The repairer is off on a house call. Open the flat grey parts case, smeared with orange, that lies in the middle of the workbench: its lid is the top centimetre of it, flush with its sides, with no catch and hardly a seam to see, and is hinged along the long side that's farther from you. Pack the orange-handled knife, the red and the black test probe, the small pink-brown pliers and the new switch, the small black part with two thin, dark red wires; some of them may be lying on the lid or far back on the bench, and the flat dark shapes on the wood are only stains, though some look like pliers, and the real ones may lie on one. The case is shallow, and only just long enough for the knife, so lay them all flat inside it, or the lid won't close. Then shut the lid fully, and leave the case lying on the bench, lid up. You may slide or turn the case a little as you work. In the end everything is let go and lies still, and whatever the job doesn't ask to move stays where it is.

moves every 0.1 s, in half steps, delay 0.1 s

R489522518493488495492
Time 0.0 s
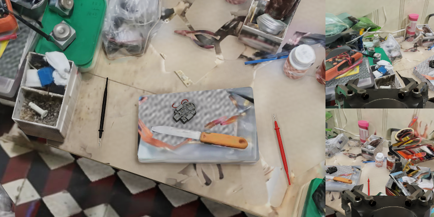C572 R581716279497559581600497506097e540679141 L415714318536558573589504454097e400681173

R479542537486476491492
R480534532488480492494
R476536533488478492490e598492521
R473546540486474489491e619490534
R478536531488478490493
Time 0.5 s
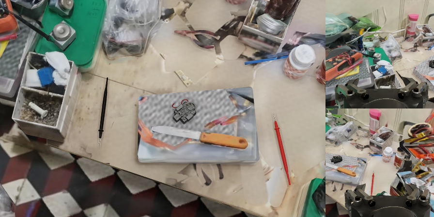C572 R577724287489567574597491522086e557679145 L415714318536558573589504454097e400681173

R471534530488476490491
R465540538484472489492
R473530528488478492494
R472530524488476490491e628434558
R459536532486472489492e666396598
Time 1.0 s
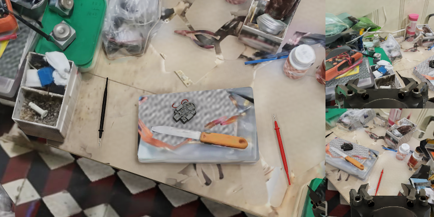C572 R569732295481575564590488542074e583675158 L415714318536558573589504454097e400681173

R473528520487476488494
R470532514485474487491
R457534529486470489492
R476526515487476488495
R473534505486478491491e549452594
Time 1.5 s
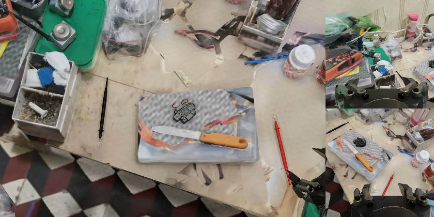C572 R560737303475582552577485562061e610658181 L415714318536558573589504454097e400681173

R455534521486470489492e545456628
R472532512488476490494e534460599
R463542511484472491491e524468613
R455546519482464489492
R463538511484474493495e510482602
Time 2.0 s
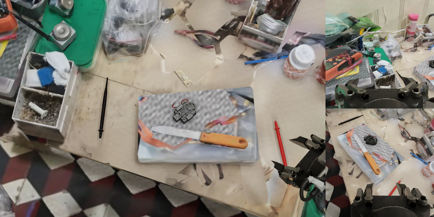C572 R552741309471587540563486576050e617650203 L415714318536558573589504454097e400681173

R456538515484472493500e498500602
R449542520484466493500
R461528518491476498500
R463520521492480500500
R468520523492478500500
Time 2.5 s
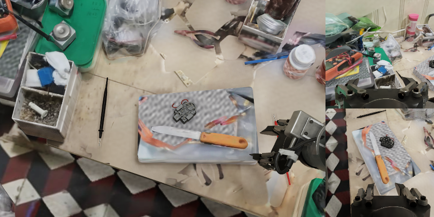C572 R542748313468592523543493590047e617651226 L415714318536558573589504454097e400681173

R461516532494476499500
R479514516496486499500
R480510514496490501500
R482512510496488501500
R481508516498488500500
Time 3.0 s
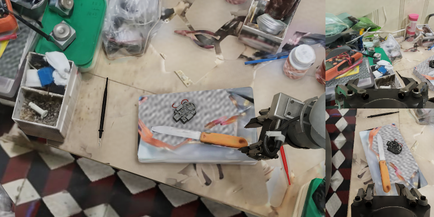C572 R536751318465593514529497596047e613653237 L415714318536558573589504454097e400681173

R484508511498490500500
R488506511498492500500e492488530
R489506508498494500500e493486528
R493508505498494498500
R491508504498494500500
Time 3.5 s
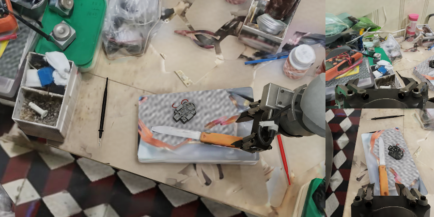C572 R533753320464593509522499598047e611652244 L415714318536558573589504454097e400681173

R489504508498494500500
R493504505
R497502505
hold
hold
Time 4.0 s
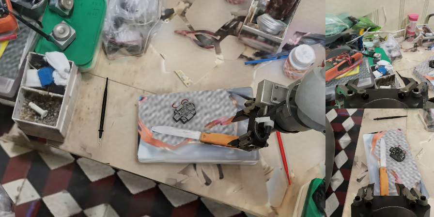C572 R531754321463593507519500598047e609653247 L415714318536558573589504454097e399681174

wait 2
R492522502 L521518512496512511500
R487544505 L541536524494524520500
R487538498 L535526522496518513500e423494544
R488542500 L534528520494518513494e421490552
R485554505 L545540522492526520494
R487546498 L536526519497520515495
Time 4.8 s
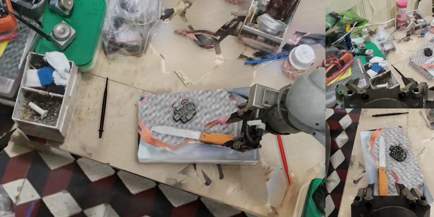C572 R529762322463593507519500598047e607657249 L424721323538567564579513440094e384681184

R490538500 L536526517495520515495
R491540504 L547536521494528520500
R492532500 L536522517496520513500
R496514499500498500460 L535526513494520513500e365386624
R500502502500500500460 L548534517491528518500e341342688
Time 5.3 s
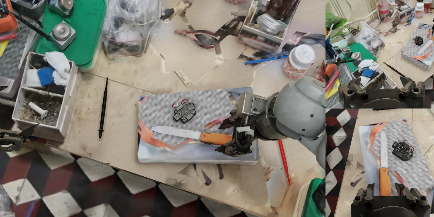C572 R526771322463593507519500598042e603661252 L434727328541573555564519426088e367677206

R500500500500500500464 L554546514491538526494e386354720
R500500500500500500475e502488508 L554542514493536526494
R502470498500500500475e509476502 L556532514494534522493
R502442498500500500475 L556528514494534520500e512444657
R502450498 L532522508495520515500e513452609
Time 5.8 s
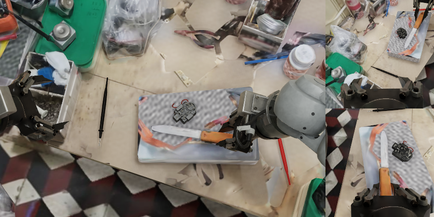C572 R526768322463593506519500598026e604659252 L449735331541583538536523410081e347651250

R518474476 L533522510495522515500e523456608
R532488447 L541524512494530520500e536456619
R533492451 L539520511495526517500e538456611
R533504449 L541520512495530517494e546460611
R534512444 L542522514495532517494e553468604
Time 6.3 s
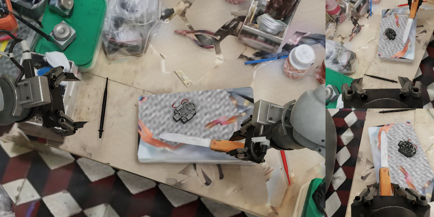C572 R531762315463593507519500598026e610654244 L460738332539588527516522404079e353643273

R539518437 L538516517496526513500
R537520440 L539516511494524511500
R539522439 L543516512496526511500
R537522440 L541514512498522509500
R527540460 L549516511493526507494
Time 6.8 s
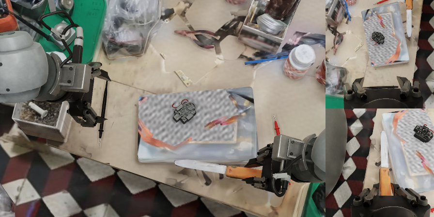C572 R540767301463593507518500598026e615652233 L471742334535593514490518402075e367640293

R515560475 L560518513492534510494e580484576
R509544486 L565520522494538509500e593482578
R503516493 L562520523494538509500
L559522521491536508500
L563520520491536506500
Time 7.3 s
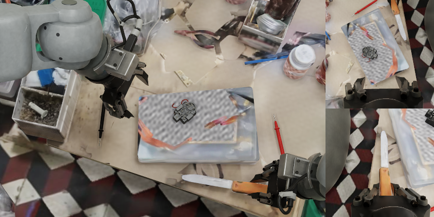C572 R543775296463593507519500598026e615653231 L488747335530595495457509410069e386639310

L555520522493532504500
L547516521494526501500
L536514519494520501500
L519510513496512503500
L514510507498510502500
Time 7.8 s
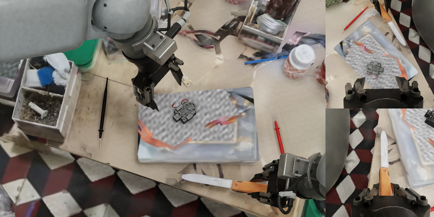C572 R543775296463593507519500598026e615654231 L501750338526595482436503423069e406640318

L515508505496512501500
L521508504496512499500e531518504
L516508507498508500500e523518502
L513506504498506500500
L513502502498506500500
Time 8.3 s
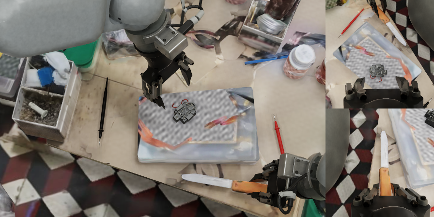C572 R543775296463593507519500598026e615654231 L505752339523595477429501429069e413643319

L509504504498504500500
L511504502498506498500
L511506502498506498500
L507504503
L504502501
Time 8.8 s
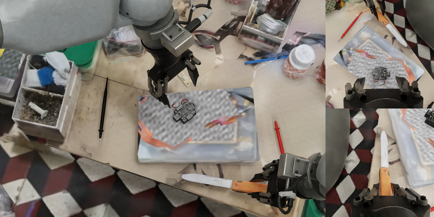C572 R543775296463593507519500598026e615654231 L507753339523594475426500433069e417644320

hold
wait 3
R500510500 L501524494
R500522500 L502548491
R500532498 L502568487498498502500
R499536496 L502570489
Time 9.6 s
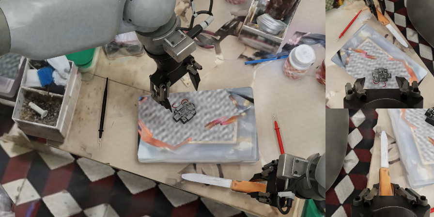C572 R543778297463593507519500598026e614655231 L508759338523594474426500433069e419647319

R501524496498500498514 L504564491
R501510496498500498507 L505556493e512542487
R507474496500500500505 L502530498502498500460e502530491
R514444497 L502508498500498498460
R517438503502508500515 L501498504500500498460
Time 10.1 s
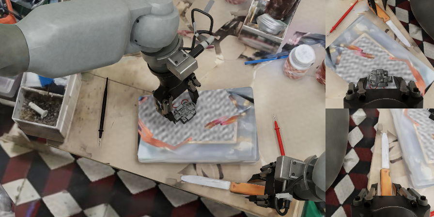C572 R543778296463593507518500598033e614655231 L509771336523594474426499432057e423655317

R511446506502516500515 L499500504500500500460
R505462505502524500522 L496470501500498502460
R500468512504528501514 L498440498500496502460
R497482505504520501509 L500440502
R498486509505524503511 L484460493502484500490
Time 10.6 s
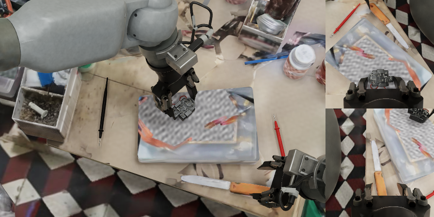C572 R544768299465592515535498594057e617651225 L508765336522594475428499431056e419652318

R496488513505532503509 L466474484503468504490e429496490
R497490515505534505514 L460482481503464504490
R493490518505534507510 L467490476502464502490
R498494519504534507516 L462498475500464502490
R496494519506534509511 L461500477502464502490
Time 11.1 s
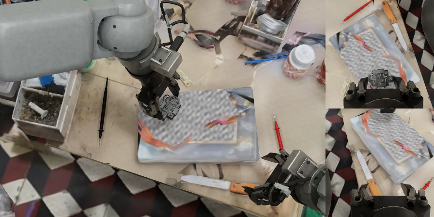C572 R543766303467589530560496580074e617653220 L500760334525596484451499413056e404651315

R496494519506534509509 L463502479502462502490
R493494516506532511500 L463504477500462500490
R494494522507532513500 L461504479500464498490
R494496520507532513500 L459506479502462498490
R496496511504518507500 L456508482502462500490e475424509
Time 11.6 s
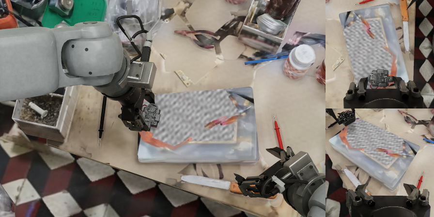C572 R542765309470584545582499557085e616656216 L490761330529596495485499401056e390653308

R492496500 L450510483502464502490e473450497
R496498501 L452516483502464500490
Re504490509 L455516480501464496490
Re504488511 L459522478499464494490
R501502496 L464522481499466494490e466504474
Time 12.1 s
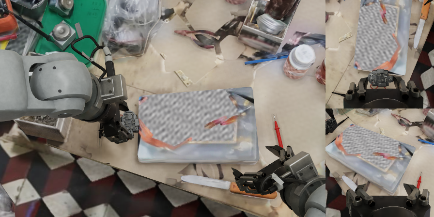C572 R541764311470583547585500553085e616656216 L478765327530595507520501402056e381645305

R501502494 L479514486499478496490e487488494
L486516493500490500490
L494518499502494500490
L493522497500494500490
L493520497e515484515
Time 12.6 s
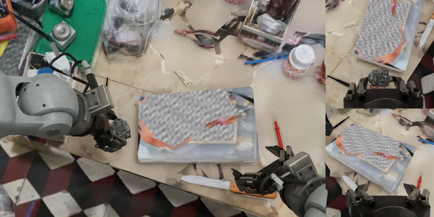C572 R541764310470583547585500553085e616656217 L474770325531594511534500406056e378646302

Re504488509 L496516499500496498490e518476521
Re504488511 L493510505
R501502496 L492512502
R499504496 L496510503502498500490
L496512499e515488513
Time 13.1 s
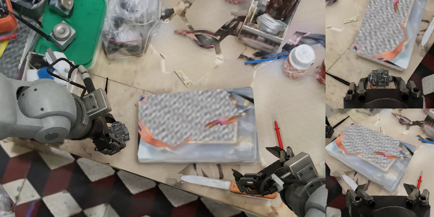C572 R541764310470583547585500553085e617654218 L474773325532594512537499407056e380644305

L496510499e518482517
L497502505
L497500505
L499500504
L499498504
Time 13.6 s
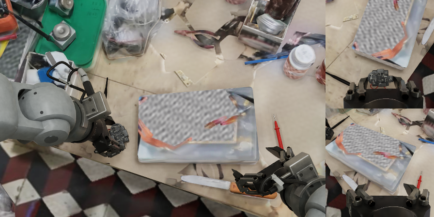C572 R541764310470583547585500553085e617654218 L473775324532594512537499407056e382643307

hold
hold
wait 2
L498526500
L500550500
L495542497498498502514
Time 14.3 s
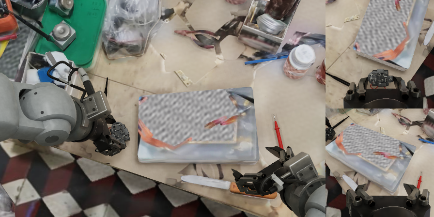C572 R541764310470583547585500553085e617654218 L474777325533594513537500407056e383644307

L496516499498498502508
L500502502500500500507
hold
hold
hold
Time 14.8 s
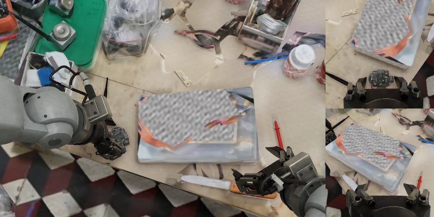C572 R541764310470583547585500553085e617654218 L473781325532594513538499407063e384646307

L495466495
L490432492500498500500
L507422484500482500508
L529432474500470500508
L544450463500466498511e512504508
L544466465500464498507e525512515
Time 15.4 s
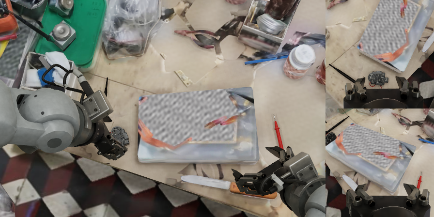C572 R541764310470583547585500553085e617654218 L474767323528594518553500415071e380642305

L544480467500466500510
L544486467502466498507
L528492476500480498500
L524498477500482498505
L524500485502476498500
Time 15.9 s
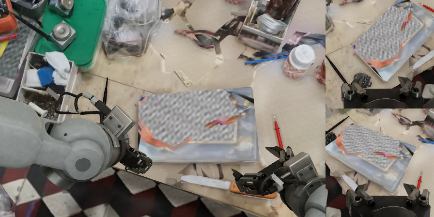C572 R541764310470583547585500553085e617654218 L482763317523594526574501433082e387648308

L529502474500480498500
L516500487500490500500
L514502489500490498500e509524496
L511504492502488498500e509528494
L514504487500488498500
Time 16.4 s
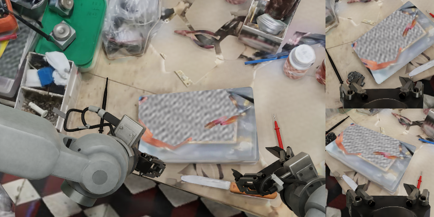C572 R541764310470583547585500553085e617654218 L487764314520593530583500444085e392654309

L511502492500490500500
L511502494502490500500
L509504494502490500500
L511504492500492498500
L507502495
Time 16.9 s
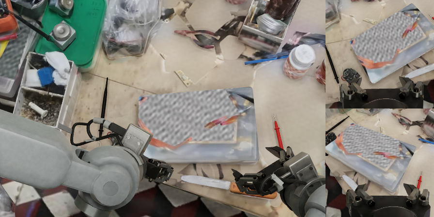C572 R541764310470583547585500553085e617654218 L490764312518593533588500452085e395659308

hold
hold
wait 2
R502522502 L500524500
R507544505 L500546502
R504552499 L498552500
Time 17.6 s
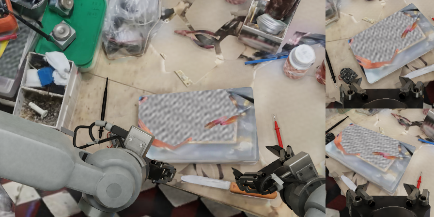C572 R542767311470583547585500553085e616655219 L491767311519593533588499453085e397661308

R502546498 L496542501
R497528496 L498526500
R499516496 L498516500e500516492
R500506498500500500466 L502506502500498500466e498512492
R499504496500500500466 L500502500500498500466
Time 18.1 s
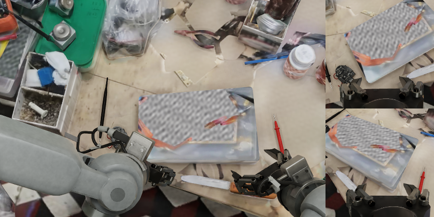C572 R542774311470583547585500553080e615659221 L491775311518593533588499453081e398665307

R499502496500498500475 L498500502502500500475
R493502495498498502492 L506498497500502498492
R488502492 L509498496
R488500492 L509498496
R488500492 L509498496
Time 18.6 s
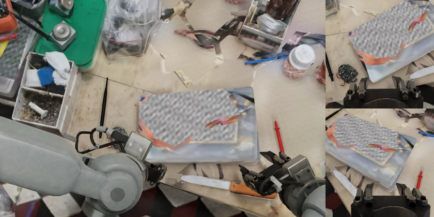C572 R544774312471583548585499553053e615658221 L489775312516593533589501454053e398665306

R488496492 L509492496
R488490492 L509488496
R489478494 L509476496
R487466498 L510464500
R487452505 L511452506
R487444509 L510446510
R489440514 L511444516
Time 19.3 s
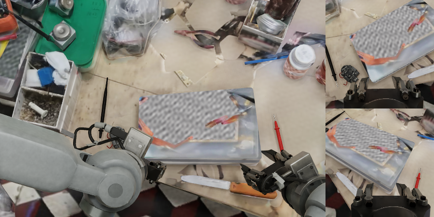C572 R544768312471584547585500553052e616656220 L489769312516593532589500454052e396663307

R487440519 L512444518e484486499
R487452515 L511456516e487492496
R488466511 L510468510
R486482503500498502526 L509482502502502498526
R486488501500498502526 L510488500502502498526
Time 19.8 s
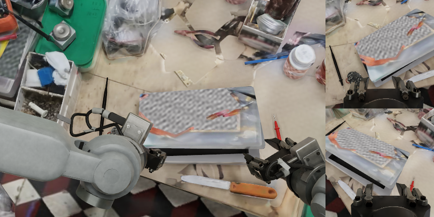C572 R543759315471584547585500553055e617652219 L489760315517593533589500454055e393660307

R492494500500498502519 L506494499500500498519
R498498500500500500505 L502496502500500500505
hold
hold
hold
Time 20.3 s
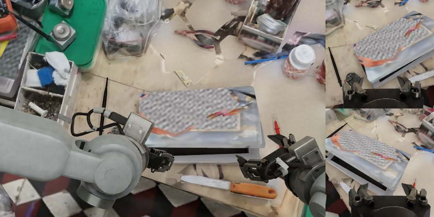C572 R542758315470583547585500553077e617652219 L490759315517593533589500454077e394660307

R498498470 L502498471
R500498439 L503498440
R504502448 L503502444
R493504475502504502481 L499472476498504500500
R478502494507510503481 L496440499500504500500
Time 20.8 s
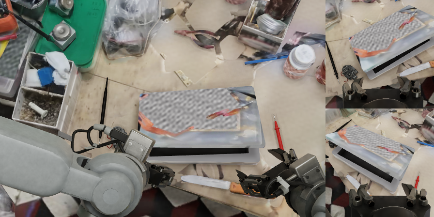C572 R542757308471583548585500553075e618650215 L490758308517593533589500453077e394661307

R475504489504508501486 L500442502
R467504490505506503477e496510513 L507466527502516502496
R466504494505508503480e495514515 L512478553503528506500
R471508489503506504486 L508482560505520505500
R468506494505506503476 L506494560505520505493
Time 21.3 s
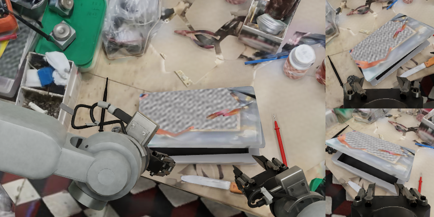C572 R536758307474580554589499546042e617653216 L492748313520593531581503442075e393653309

R471506498507510503479 L511500565503528506493
R468504494505506505485 L507500566505520505495
R468506494503506506476 L505502566505520505491
R471506500505508503479 L513506565503528506492
R469506498505506503488 L509504566505520505494
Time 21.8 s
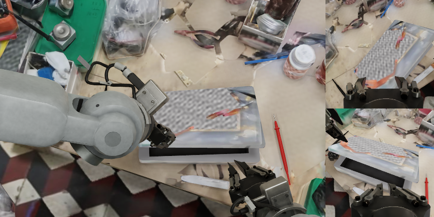C572 R531759307476576560592499539006e615659218 L495748327523593529566507425064e394647312

R461506498507510505500 L506506564505520505490e529452523
R451510497511514506500 L511510565505528505492e536442526
R450510494509510506500 L505506568507522507494
R472508493503504506500 L503512565505520507490
R494504499 L511514565505526505491
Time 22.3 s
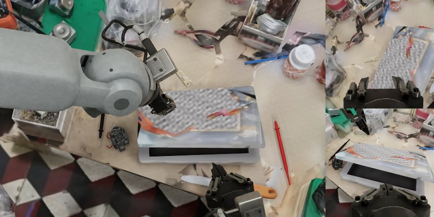C572 R521761307479571567595500530000e611668220 L499750342525593528548513413052e400637316

L505512566505520505494e542454518
L505514564505520505490e553450520
L508516570507528507491
L503516567507522507493
L505518566505520505492
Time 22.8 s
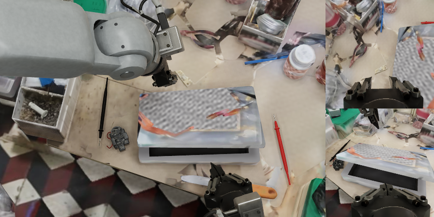C572 R521761307479571567595500530000e611668220 L502753357528593526526518405038e411629320

L510520569505526503493e561478510
L503518567507520505495e559478509
L500518571509522506500
L506522564507524505500
L504522562507520505500
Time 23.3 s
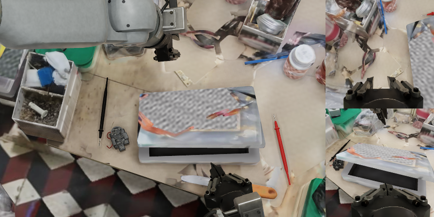C572 R521761307479571567595500530000e611668220 L506758371531592523504523403031e423627322

L499514539505510503500
L500512531502508502500
L501514528502512502500e508526498
L500514531504512501500e506530499
L501510524502508500500
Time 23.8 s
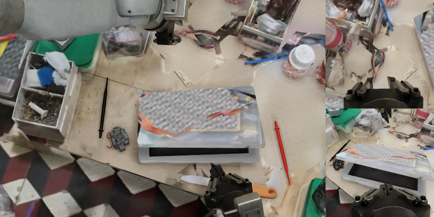C572 R521761307479571567595500530000e611668220 L507761381532592523492527404031e429631322

L500508520502506502500
L501508514
L500510510500504502500
L498508511500506502500
L498506511e496522499
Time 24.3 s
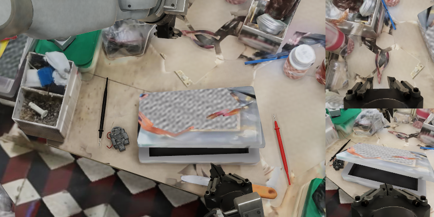C572 R521761307479571567595500530000e611668220 L508763385532592523487528405031e431634322

L498508511500504502500e491524498
L499508506
L497502507
hold
hold
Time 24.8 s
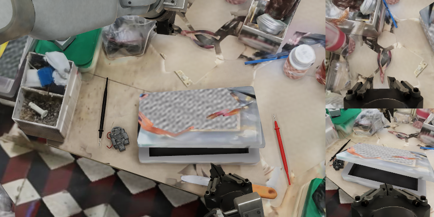C572 R521761307479571567595500530000e611668220 L508763387532592523485529405031e432638321

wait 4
L507524503500502500500
L511548506500504500500
L514566507
L509570515502502500500e535580479
L507562517e532578475
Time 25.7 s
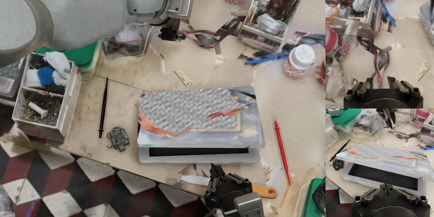C572 R521761307479571567595500530000e611668220 L511773387533592521482528406031e437646320

L505554515
L505526513500498500489
L498508511500498502489
L495502507500500502473
L498502500500500500478
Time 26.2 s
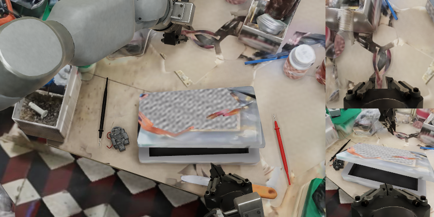C572 R521761307479571567595500530000e611668220 L513782389533592521482528406018e443657316

L498502498500500500487e492506500
L498502498500500500487
L497502496500498500487
L497470496
L495438497
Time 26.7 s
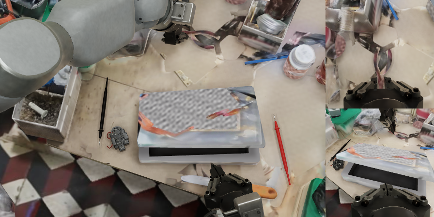C572 R521761307479571567595500530000e611668220 L512781389533592522482529406014e441656316

L494406489503498495490
L490398471505496493490
L495400452501494494490e398438512
L508398449499492494490e415450502
L527394462497490496490
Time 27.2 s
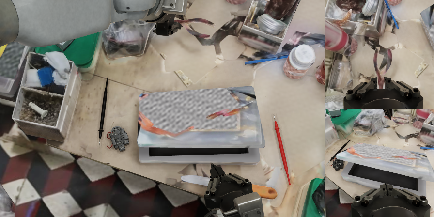C572 R521761307479571567595500530000e611668220 L508759385533591526488531406014e424640321

L534390475496490501490
L535396483496490503490
L528408486496490503490
L520448490
L511480496
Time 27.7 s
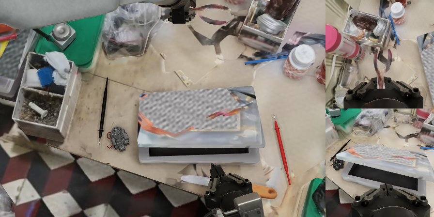C572 R521761307479571567595500530000e611668220 L514736381529592526497529404014e419628322

L499502496
L497502496
L497502496
hold
Le502490500
Le502490500
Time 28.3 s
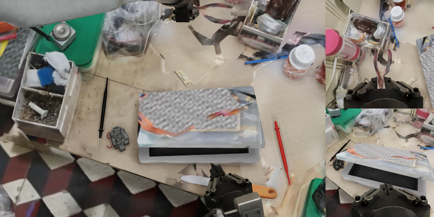C572 R521761307479571567595500530000e611668220 L515735380529592526497528404014e420627322

L501496504
L504496501
L504496501
L502496502
R500514520 L502496502
R498528543 L502496502
R497532560 L502496502
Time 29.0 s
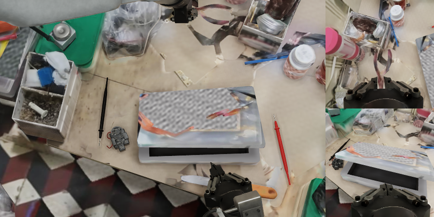C572 R521763309478571567595501530000e610669221 L514735380529592526497528404014e420626322

R495530560 L502496502
R496484554
R497438547
R495412556e503492506
R496414564e500496508
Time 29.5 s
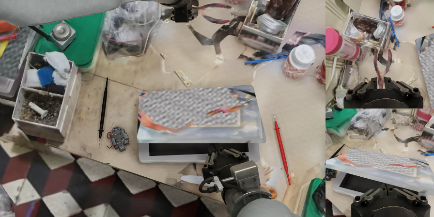C572 R521762320479572566595500530000e608671228 L514735380529592526497528404014e420626322

R497420576
R495424580
R493440581
R495454578
R496472552
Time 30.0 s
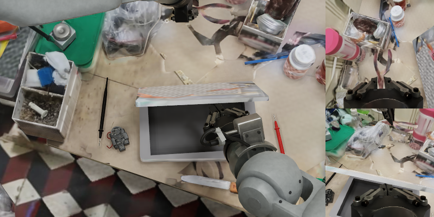C572 R520746337479571567595501530000e607670234 L514735380529592526497528404014e420626322

R496478554
R496482564
R497480556
R498488551e490488541
R497496549e488484545
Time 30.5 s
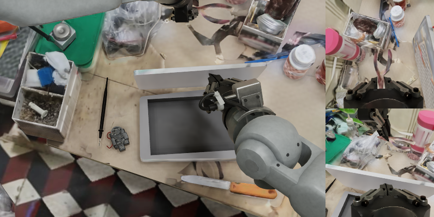C572 R520742349479571567595501530000e604670241 L514735380529592526497528404014e420626322

R499496547
R497502535
R496502531
R497500525
R499498506e502480518
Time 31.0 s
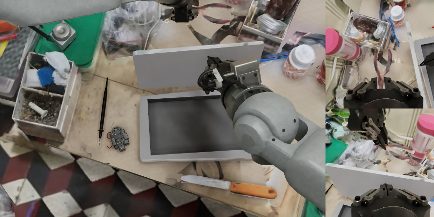C572 R519743358479571567595501530000e601668248 L514735380529592526497528404014e420626322

R498498492e507476513
R501500485
R501502484
R500498488
R500500488
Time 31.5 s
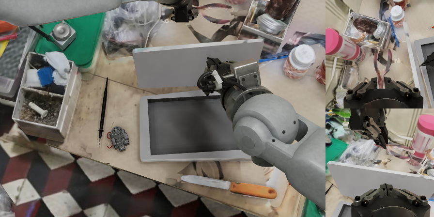C572 R519742357479571567595500530000e602665250 L514735380529592526497528404014e420626322

R499500486e507484503
R500498490e505482507
R501498496
hold
hold
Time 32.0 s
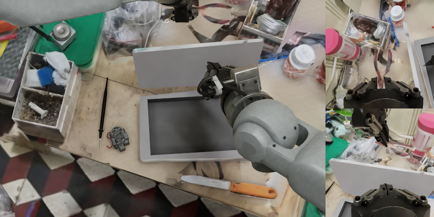C572 R519743355479571567595500530000e604663250 L514735380529592526497528404014e420626322

hold
R511506475496490491514
R523516449490480482508
R530524433489474478512
R530524433490472480507 Le516472501
R520516455493484487506 Le520464500
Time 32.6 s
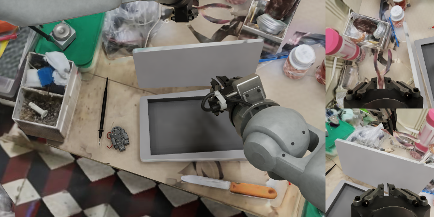C572 R523746345478577560589491544010e607658248 L515735380530592526497528404014e420626322

R519512464494486489509e513458504 L495476485502498498490
R517514454491480487508e515450505 L493456463498494492490
R524516457493482487506 L496454458496496493490
R521520453491482487509 L500466447498498492490e472460491
R519518453491480487508 L499474435498496492490e469462490
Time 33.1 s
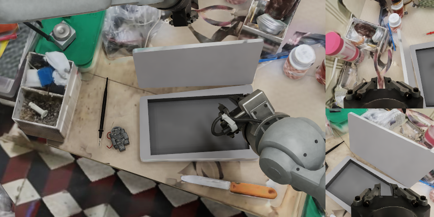C572 R528749335478582552580485558022e611649246 L514727374533591526502527404014e415619321

R522516455493480487506e509454504 L494480426497496494490
R521516453494480489510e507450507 L495500423497498494490
R521518449492478489508 L499514423497500494490
R522522447492478489506 L496526419497500494490e489494496
R523518453492480489509 L498536427e502492500
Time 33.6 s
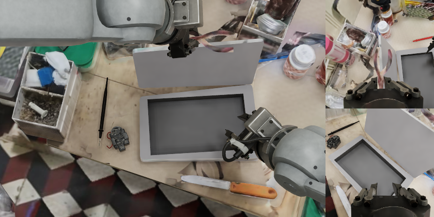C572 R532753324477587543566482573035e613640246 L514726357538589527507526404014e408616319

R523518451492480489508e503460506 L495544436
R521516453492478491506e500456510 L497552433496500499490
R512512467495486493500 L499534455
R512514467495486495500 L501536465498500502490e534490506
R513512461495480493500 L506546466e551490510
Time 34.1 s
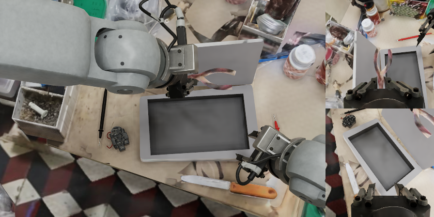C572 R537756314477591534552482583043e614633246 L514735343539589525507525403014e409618320

R519516453492480491500e496464511 L507560452501500506490
R513510471495488495500e493466518 L500540469
R510512469495484495500 L508540468499500504490
R514516458493480495500 L515550471501498506490e560512506
R519516453493478495500 L519564453500500508490e577522507
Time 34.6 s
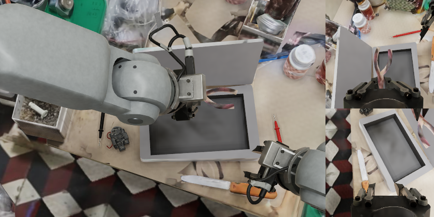C572 R541759306477594526538484591043e613627248 L516746335536589527508526404014e419621321

R513510471495488497500 L510536478
R513510471495488497500e493478514 L509540482501498506490
R514512467495482497500e491474516 L515548481504496507490
R517514462493480495500 L518554468502500508490
R514512469495486495500 L515540481
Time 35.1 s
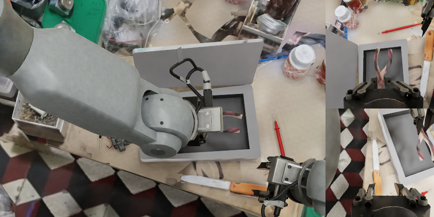C572 R544762297476595519523487596043e612623249 L520758327530591528506528404014e432627322

R508506488497494496500 L509534492501498504490
R499502494 L503532495e524520497
L502528498
L500524500
Re493488514 L500520500
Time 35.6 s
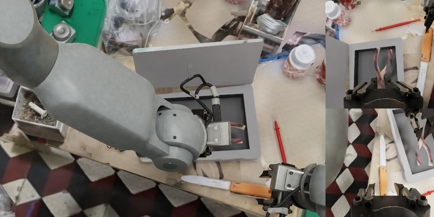C572 R546763294477596516519489597043e612621250 L522765325528592529506528404014e439633322

Re491486514 L500516500
L500514500
L502514500500500502490
L502512500
L500512500
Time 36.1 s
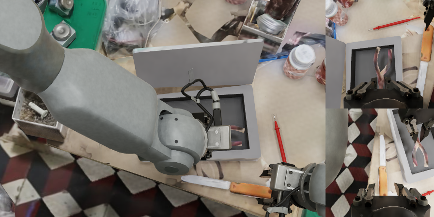C572 R546763294477596516519489598043e611620251 L522769324528592529506528404014e440635321

L498510500
Re495492507 L498506500
Re495492507
hold
hold
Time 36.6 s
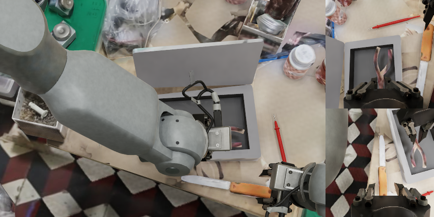C572 R545763295477596516519489598043e610619252 L522770324527592529506528404014e441637321

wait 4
L503520504500496500490
L504540507500494500490
R497524505 L503550504
R493548507500498500500 L500550502
R491564508 L502530500500500502514e495538493
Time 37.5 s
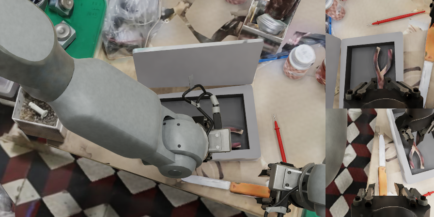C572 R545766295477596516519489598043e609621254 L523777325527592530509529405014e442642320

R491568514 L502510498500500502512e487524496
R492562512 L495472493498498498510
R492554510 L484442491
R495532507 L490452492
R496512503502500500460e500514498 L476464491495500497512
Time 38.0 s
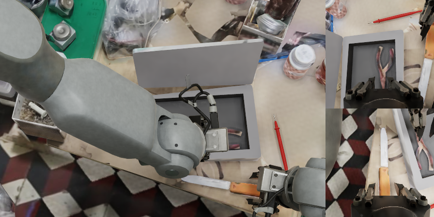C572 R543780296477596515518489598043e605631262 L521774325526592530509529405024e437642320

R499500504502500500460e505506493 L448466496489496494512
R500500498500500500468 L440462504489494494508
R502500498500500500475 L439472500489494494515
R502500498500500500474 L436480496487494494513
R500500498498500500474 L429484502487494496509
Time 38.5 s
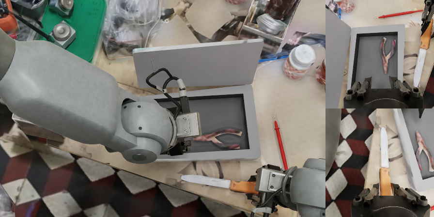C572 R543781297477596516518488598026e605632261 L508766325529593524515520403042e423634322

R498476500 L433486499485492499516e450458494
R499450504 L430490495486488503514e458460494
R499440504 L430490497487486505510
R488454521501496504490 L429494494485486507510
R476464543502492508490 L427494494485486509508
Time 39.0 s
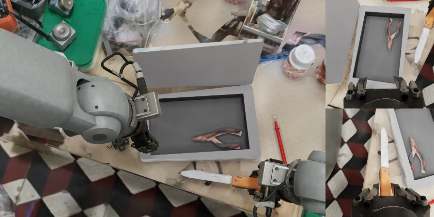C572 R542773299477596515517488598026e606627260 L490764325526595515524509403062e409626320

R472468563502490508490 L431494493487486509506
R473478571503492506490 L437494492487486509500e482468493
R472488575503492504490e481514526 L441494491489486508500e491464496
R472492575500492502490e479520529 L444494497491488508500
R481494551 L466496494493492504500
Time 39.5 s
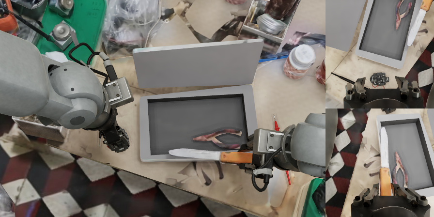C572 R536767312471595513510489599026e602626265 L474763325518598508536501407068e403619318

R480492553502496502490 L489498496
R476494556500494502490 Le528476507
R470488575502492502490 Le536470507
R481492549
R483492546500496502490e483514518
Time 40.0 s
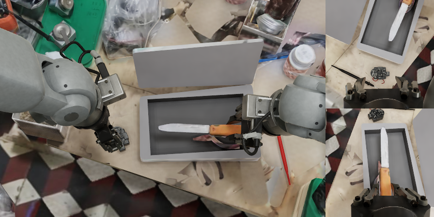C572 R531765326469594513505488599026e596627272 L471763324517598506539500408068e405615318

R481494549500496502490e481518518
R477490562502496502490 Le521484504
R479492549 Le525482503
R488496531
R491508518500498500490
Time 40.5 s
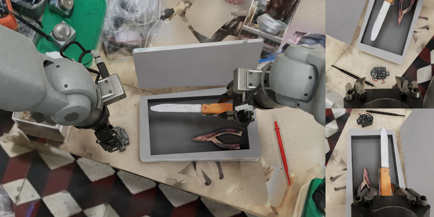C572 R527764337468594512502488599026e591630277 L471763324517598506538499408068e408613319

R494516511
R494518511
R494514511500498502490 Le515490501
R494512509 Le517488503
R498510509
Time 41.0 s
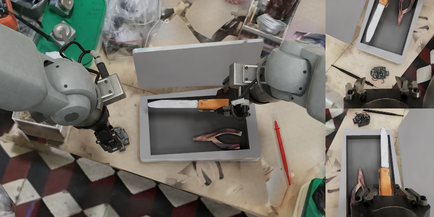C572 R525767340467594511501488599026e588632279 L471763324517598506539499408068e410612319

R497508507
R495510507
R495510507
R497506505
Re503510495
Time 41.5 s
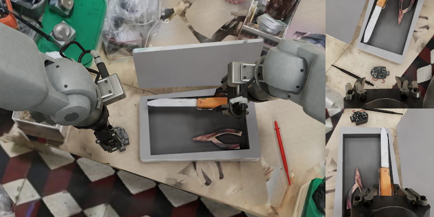C572 R525769342467594511501488599026e587635280 L471763324516598506538499408068e411611319

Re505510495
hold
hold
hold
hold
hold
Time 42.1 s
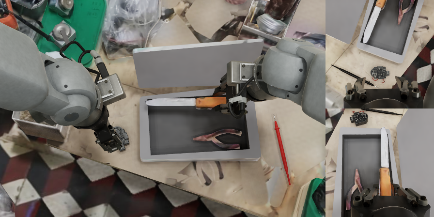C572 R524769342467594511501488599026e587636280 L471763324516598506538499408068e411611319

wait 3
R502514500
R506526499500502500490
R508530498
R508524498
R506514501
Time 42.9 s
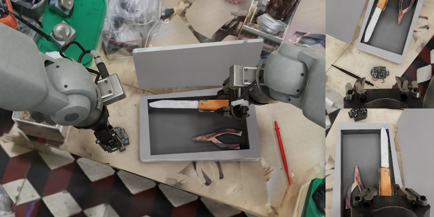C572 R526774342467594512502489599026e587639279 L471763324516598506538499408068e411611319

R502512500
R500514500
R500516500
R500514500
R500510500
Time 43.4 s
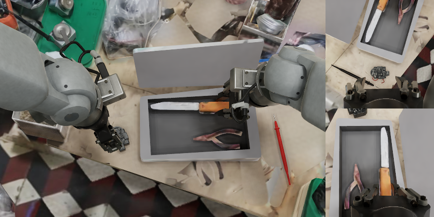C572 R527777342467594512502489599026e586641280 L471763324516598506538499408068e411611319

R500510500500500492490
R498512500501500485490
R494510499501498485490
R493504497500496492514
R494500499500498498507
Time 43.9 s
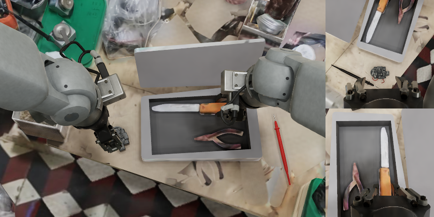C572 R527779342474596512502488599026e583641282 L471763324516598506538499408068e411611319

R496500499500498500505e504506497
Re504506497
hold
hold
hold
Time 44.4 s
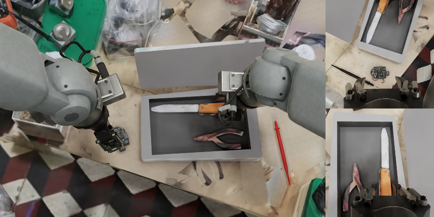C572 R526779342474596512500488599033e584641281 L471763324516598506538499408068e411612319

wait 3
R507470496498502500500 L500520500
R513440493498506500500 L502542502
R514444497 L500540502500502502500
R519464484498516498500 L501548506
R531474471493530495500 L505562507
R535478473493536495500 L503568504e507566505
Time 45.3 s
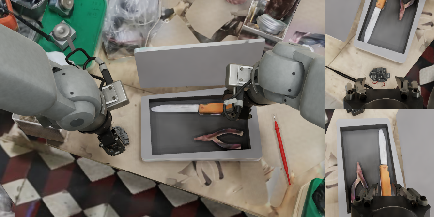C572 R531770339477597512511490599033e589635278 L472772324516599506538499407068e414618321

R533486473493538497500e536500466 L505558507e502558502
R533492473495538497500 L502532508502498500460
R533494473495538497500 L500510508502500500460
R531494471495538497494 L501500506502500500460
R531494473495538497494e518492480 L499500504500500500460
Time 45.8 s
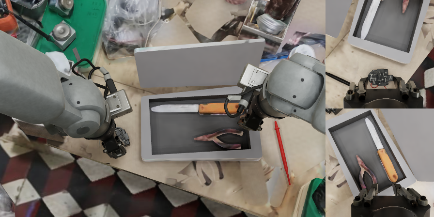C572 R540767333486598514544494590032e597635271 L473781324516599506537499407056e415627321

R530494476497536496494e504468499 L501470504500498500460
R534496477498532492500 L501440506500498500460
R522502479497520494500 L505446505
R518500478497522496500e497478505 L520458500500486500490
R531496480499532494500e498474502 L534460497500472502490
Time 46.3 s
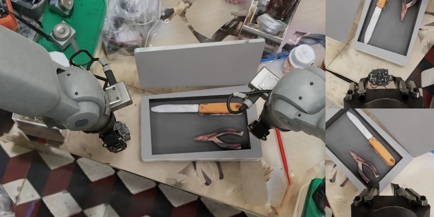C572 R547766328493599514568494573026e599631269 L473773324516599506540499408056e414621321

R531498473498536492500 L551464500500468500490
R529498472498536492500 L556478497500468500490
R528496474501536494500e507492493 L556486497500466500490
R528496476501536494500e502484498 L559488501500466500490
R530496476503536493500 L558488505502466500490
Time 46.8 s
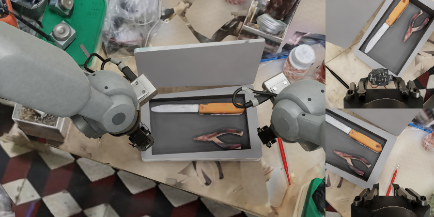C572 R555765322504599514588490547026e601628267 L485766324512599510566500425056e417623321

R528498476503536493500 L558488505502466498490e519536502
R526498477503536493500e498488500 L553490502502468498490e515540501
R521498482503530495500e493482507 L547494503502470500490
R518496486503520495500 L539496502502478500490
R508500490502510498500 L523508504500488500490
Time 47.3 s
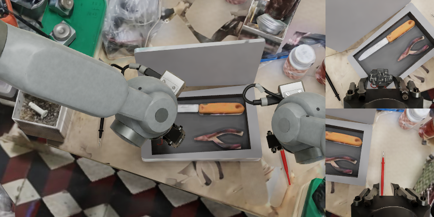C572 R562764317514598514597484517026e601625267 L498763324509599514584500446056e423630322

L509518504500492500490e491540496
Re487482515 L503520504e485544495
Re483478518 L502516502
L503512506500496500490
L503512506
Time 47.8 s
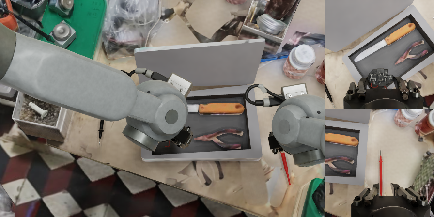C572 R562764317514598514598483514026e600623268 L501767324509599514587500450056e423636322

L502512502e493526495
Re486486513 L503512504502496500490e491528496
Re485484515 L500512502
L499506504
L499502504
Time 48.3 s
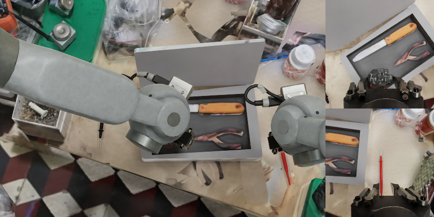C572 R562764317514598515598483514026e598621270 L501769324509598515588499452056e423640321

L499500504
L499500504
hold
hold
hold
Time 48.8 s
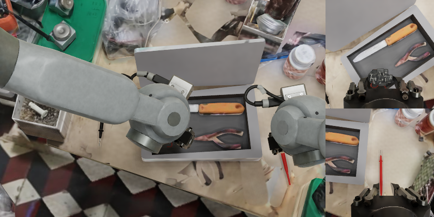C572 R562764317515598514598483515026e597621271 L501769324509598515588500452056e423641321

hold
R501524504 L498520500
R502548508 L498540500
R505566507500498498500 L498554498
R506570511 L500552500e502548489
R508564509 L500530500500500500514e496536491
R510556508 L500510498498498500508
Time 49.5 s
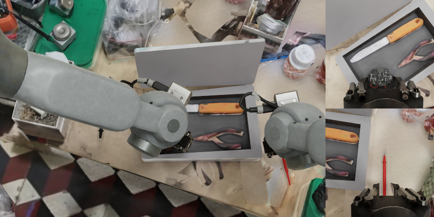C572 R562777318514598514597483516026e594629274 L501779324509598516588500452056e424647320

R507530507500500498474 L498468500500500500507
R505510503500500498474 L495440497
R503500504500500500484 L501448496
R502500502500500500492 L478466502504492501488e467496496
R504500501500500500492 L447472510507484507488e454500493
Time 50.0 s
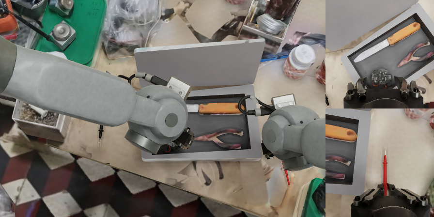C572 R563782319515598514597483516009e592633276 L499771325508598517589501454062e420644320

R504500501500500500492 L449472510507484505491
R504476501 L451480510509484504483
R502452502500498500492 L441488520511482506485
R501444504 L438494518509482506490
R490458502498488502492 L439494520511482504483e459508488
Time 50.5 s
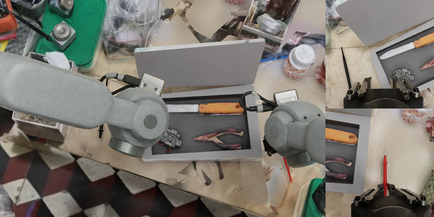C572 R563776319514598515597483517009e593629275 L485767330499597526595509469039e411644318

R483468505498478502492 L435492523513482504485e455512487
R481476506498476502492 L438496514511482504489
R477484507498474502492e482468514 L442494516513482504500
R473488509500470502492e474468521 L436494519513482504500
R481494508500476500492 L449498512509486504500
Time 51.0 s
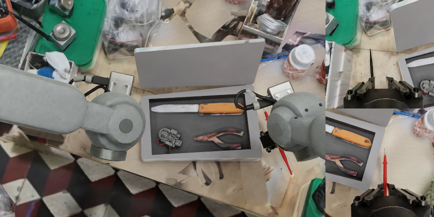C572 R557769322508598516592486536009e592622276 L469765337490592537598515487024e402645316

R477496507498474502492 L478500502502494502500
R470496512500466502492 L499500496
R469494518502464502492e468476523 L501500496
R466496515500464502492e460474526 L503500495
R467494519502462500492 L503500495
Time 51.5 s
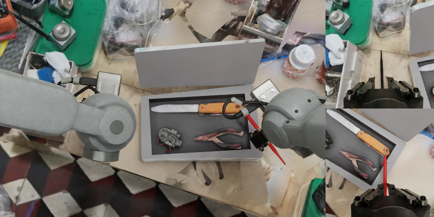C572 R549768324500598518579489560009e587617280 L464764338487591539598517492024e399644315

R467496519502462502492 L503500495
R465496517502464502492
R467496521502464500492
R463494519502462500492
R464494523504462499492
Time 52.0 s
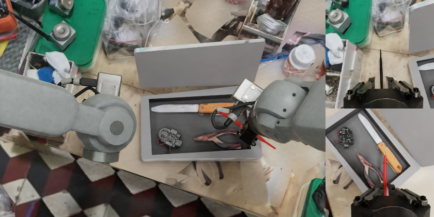C572 R539767328493598518554489583009e579614285 L464764338488592538598517492024e399644315

R463494521504464497492
R463492519504464497492 Le509492504
R459492520504462497492e487506509 Le509490506
R461492522503464495492e493512505
R457494521504468497492
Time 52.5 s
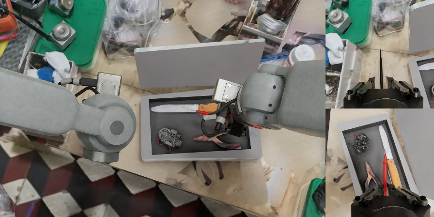C572 R530765332489598517523486596009e572612288 L464764337488592538598517492024e400643316

R461496520505470495492
R472498514503476495492e495514505
R486508511502486498492e512526500
R492516510
R497518507500498500492
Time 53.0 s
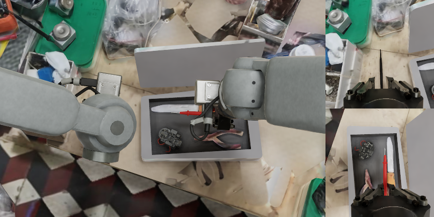C572 R523766335488598516502484599009e570616290 L464764337488592538598517492024e400643316

R497514507
R497512505502496500492e515526495
R496512503e519528494
R497510505500500500492
R498508509 Le507492505
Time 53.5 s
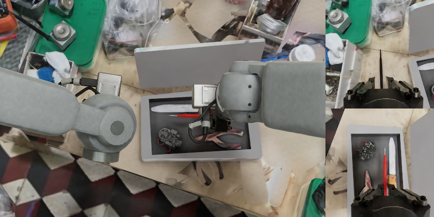C572 R522769335488598516499484599009e571620290 L464764337488592538598517492024e400643316

R499508506502498500492 Le509492504
R498504502e511514496
Re511512496
hold
hold
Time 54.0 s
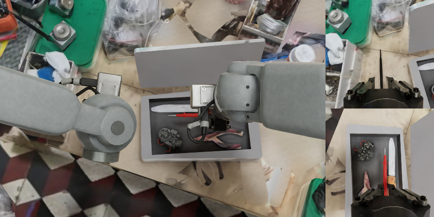C572 R521770335488598517498483599009e572623290 L464764337488592538598517492024e401642316

R504502501
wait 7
R502520502 L497524505
R503540504 L496546509
R500550500 L488566513
R498550502e502554498 L487570517
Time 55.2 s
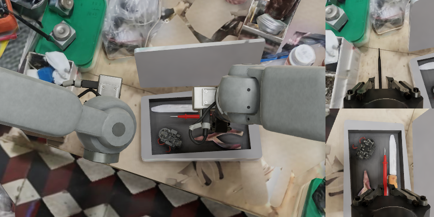C572 R522775336488598517499483599009e572626290 L464770338488592538598516492024e402645316

R498530502500500500514e509540494 L487564517e506548489
R498508500500502500508 L489556516e504546487
R504466501500500500506 L494532509500498502476
R507440495 L495510507502500502476
R507448496e528466486 L499500504502500500486
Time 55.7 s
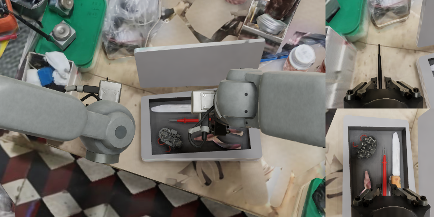C572 R522777336488598517498483599016e574630289 L463782341487591538598517492012e404653314

R522462489500500500517e537474479 L498500500500500500492
R542460486498500500517 L496502499500500500492
R553456492500502500512 L496502499500500500492
R561466490500500500522 L497476496498502500492
R566474483498500500519 L499450494
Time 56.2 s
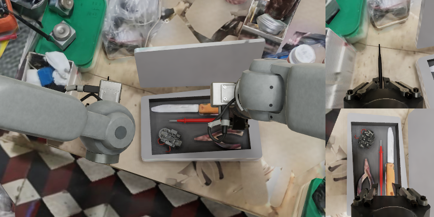C572 R531766335488598517498483598034e582621283 L463782341488591539598517491008e404652314

R567478489500502500514 L502440498500504500492
R565478489500500500522 L508454480496516501492
R567476487498500500519 L510464466494526501492
R559478490500502500514e540486464 L510474466494522501492e475488495
R559480488500502500515e541490459 L512482467494522501492e478494494
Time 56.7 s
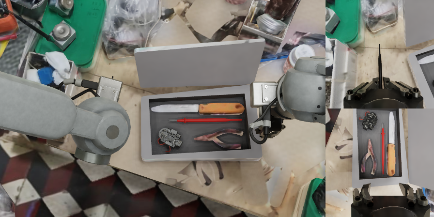C572 R547760333488598517498483598067e591614276 L465770337492592537596517479008e400645315

R562478486498500502512 L517488470494526499492
R562476492500500500508 L515490473494524499492
R566478491 L518490478496526501492
R566476491 L529490480496530501492
R557480491e531494459 L525494483496524501492
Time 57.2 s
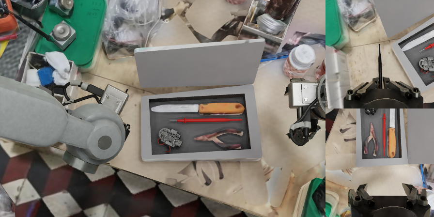C572 R562754330488598517498483598079e598611267 L469768330500594533589515457008e398643315

R532490496e522502475 L533494490498526498492e504498501
R506496499 L543494492496534499492e507498503
L556492495496538499492
L562492504500538498492
L561494510502538498492
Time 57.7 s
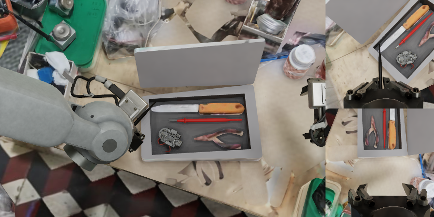C572 R568752330488598517498483598079e602610263 L481766327510595528573512432008e401640316

L559496511500538498492
L562496516502536498492
L565496518504536497492
L564496516504538497492
L563496520506536497492
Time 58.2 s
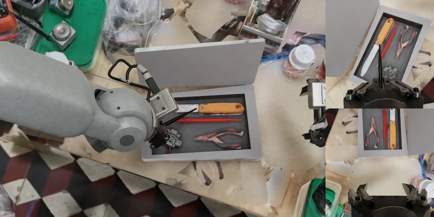C572 R568752330488598517498483599079e602610263 L498765327523595523545511411008e411637320

L563496522507536496492e562468512
L565498520507536496492e565466512
L536498519506520499492
L528502517504516499492
L535504513504522497492
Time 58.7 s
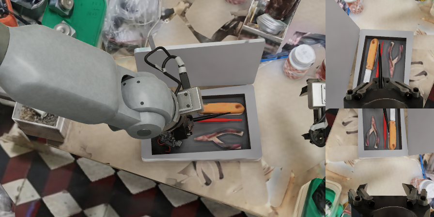C572 R567752330488598517498483599079e602610263 L513764330531593519519513403008e423632322

L542500516506522497492
L522500516506512499492
L514510509504506499492
L509518506502506500492
L509520504
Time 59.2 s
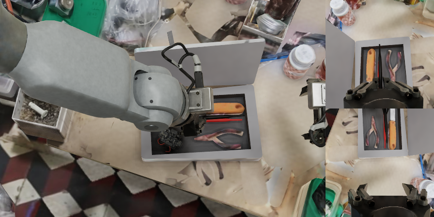C572 R567752329488598517498483599079e602610263 L520765332536592517506516401008e429631322

L505516507502504500492
L505514505
L503514504502502500492
L505512503
L505512503500504500492
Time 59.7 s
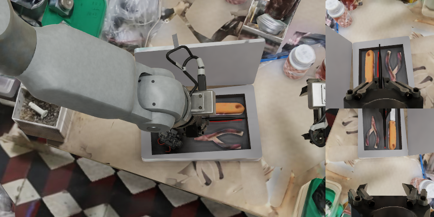C572 R567752329488598517498483599079e602610263 L522768332537592517503517401008e431634322

L505512503
L501508506
L499504504e492510500
L498502502e492510500
L498502502
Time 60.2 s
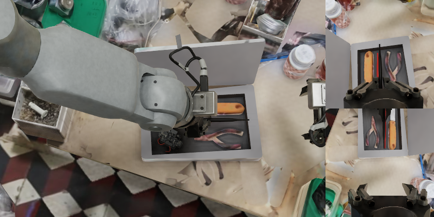C572 R567752329488598517498483599079e602610263 L523770332537592516501517401008e432635322

L499502504
L497502505
L497502505
L498502502
L498502502
L497502505
L497500505
L499500504
L499500504
L494516501
L492530500
L489534498502502500492
L494520501
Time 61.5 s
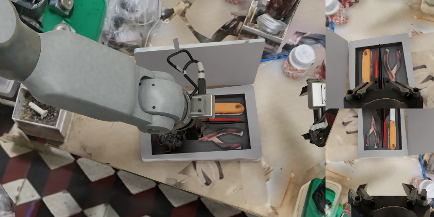C572 R567752330488598517498483599079e602610263 L522773331537591516501516401008e431638322

L496516503e489522496
L499516504e491526496
L497518505
L497514507
L499514504
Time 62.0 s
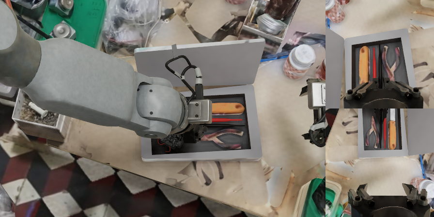C572 R567752330488598517498483599079e602610263 L521777331537591516501517401008e431642321

L500514502
L498514502
L498510502e493518497
L498506502500498500514e491514498
L498504502500498500508
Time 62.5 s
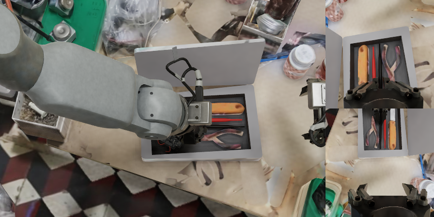C572 R567752330488598517498483599079e602610263 L522780331538591516500517401009e431645320

L497502505500498500506
L497502505
L497502505
L497502505
L497502505
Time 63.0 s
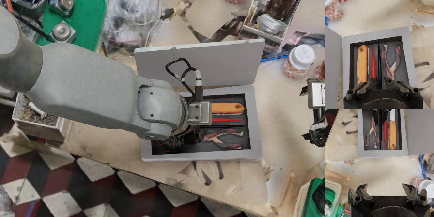C572 R567752330488598517498483599079e602610263 L522780331538591516501517401016e430645320

L498502502
L498500502
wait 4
L494470499
L487442496
L493446497
L493448497498502498508
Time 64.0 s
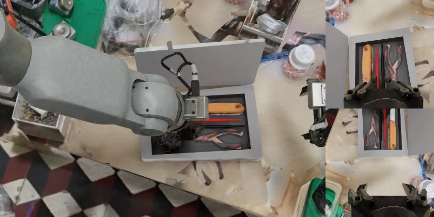C572 R567752330488598517498483599079e602610263 L520774332537591517502517402016e427640321

L487438505496500499508
L487428515496500499506
L490430512496500499510
L489430516496500499509
L490432520495500497507
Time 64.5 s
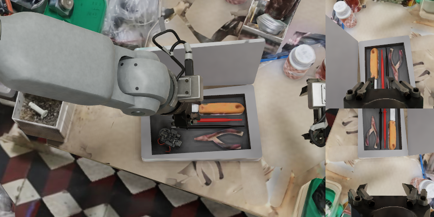C572 R567752330488598517498483599079e602610263 L516758335538591514502514401028e420629322

L488432523493498497510
L486432523494498499508e485436495
L489432527495500497506e491432494
L488438531496500499507
L482442534494498499506
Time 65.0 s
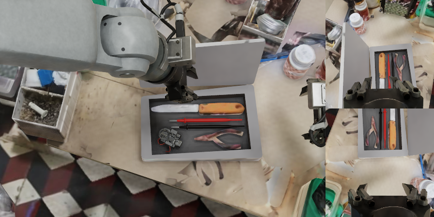C572 R567752330488598517498483599079e602610263 L513741341540591509504509400040e414615320

L483442540496498499500
L482450554495498497500
L484460562493498497500e505468493
L479466571494496499500e511472496
L484494566
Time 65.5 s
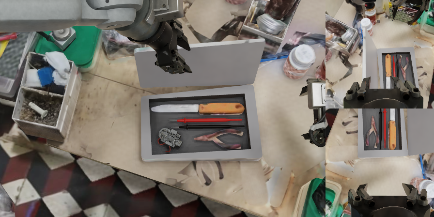C572 R567752330488598517498483599079e602610263 L509729352542591503505501400044e412608318

L487522560498498498500
L489550529
L493558514
L500550498
L500538500
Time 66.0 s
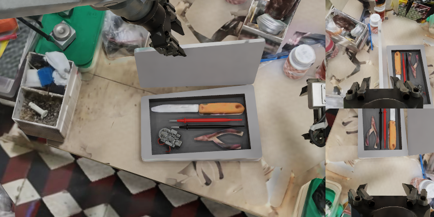C572 R567752330488598517498483599079e602610263 L507737360543590502506500400044e414611320

L501512475
L503492444
L507486421
L508490419
L507500413
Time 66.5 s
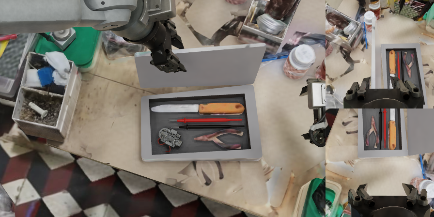C572 R567752330488598517498483599079e602610263 L508738352542591504507501400045e412612319

L507508411
L505508432
L503516434
L505522430
L504524428
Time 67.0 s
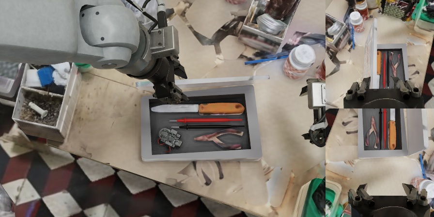C572 R567752330488598517498483599079e602610263 L509740337543590504507501400045e410612319

L503530432e513510506
L504538436e518516507
L502538436
L501544441
L501550445
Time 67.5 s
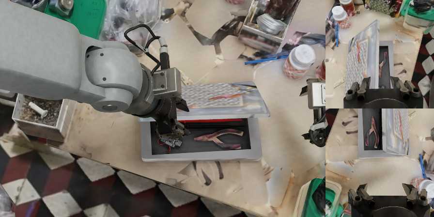C572 R567752330488598517498483599079e602610263 L510747323543590504507501400045e412616320

L499544451
L498548460
L503556463
L500546469
L498542478
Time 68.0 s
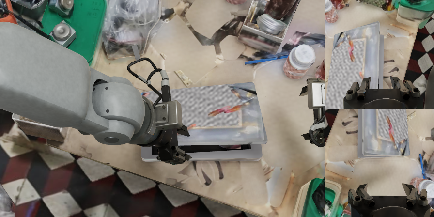C572 R567752330488598517498483599079e602610263 L510759313543590503507500400045e416625321

L501548485
L498552480
L498544488e502544498
L499532496e497536496
L497526496
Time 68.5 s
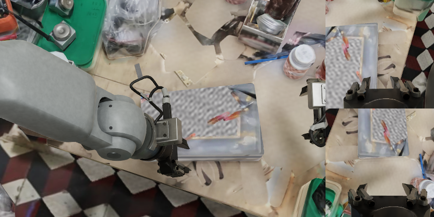C572 R567752330488598517498483599079e602610263 L511769310543590502506500400045e418634321

L500518500
L500514498
L500496498
L500480498
L500452498500500500520
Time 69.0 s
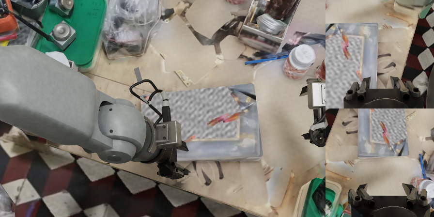C572 R567752330488598517498483599079e602610263 L510771310542591503506500400045e418636321

L502432500500500500520
L504446497500502500514e477472498
L503450495500502500524e477476496
L499450494498500500521
L504446497500500498515
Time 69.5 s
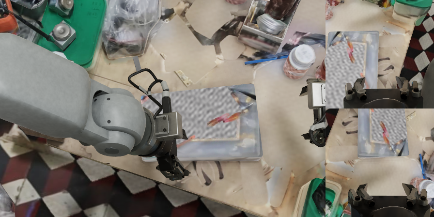C572 R567752330488598517498483599079e602610263 L510759310542591503507500400075e413629321

L503458495
L501474494
L501478496500502500512e508470500
L500480498500502500512e510466500
L499480496500502500509
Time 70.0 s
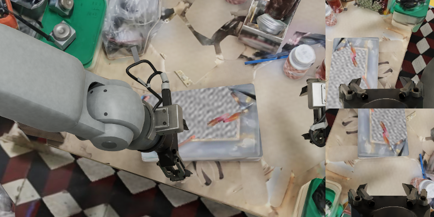C572 R567752330488598517498483599079e602610263 L511750310543590503507500400090e411622320

L499486494
L499488494
L500486498
L499486496e512474500
L499488496e514472499
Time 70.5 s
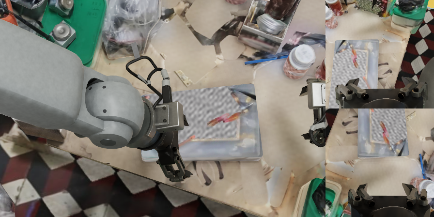C572 R567752330488598517498483599079e602610263 L511747310543590503507500400096e411618320

L499492496
L499496494
L501498494
L499500494
hold
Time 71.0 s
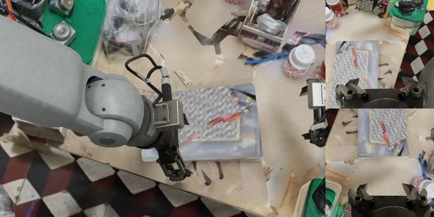C572 R567752330488598517498483599079e602610263 L511745310543590503507500400096e413615320

hold
hold
hold
hold
hold
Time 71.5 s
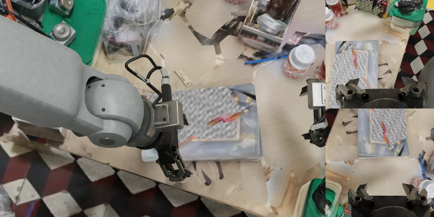C572 R567752330488598517498483599079e602610263 L510745310543590503507500400096e413615320

hold
hold
hold
hold
hold
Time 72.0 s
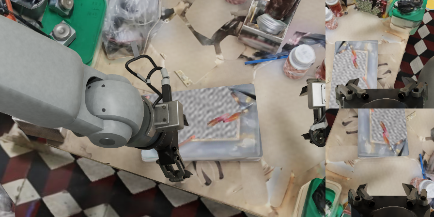C572 R567752330488598517498483599079e602610263 L510745309543590502506500400096e413615320

done
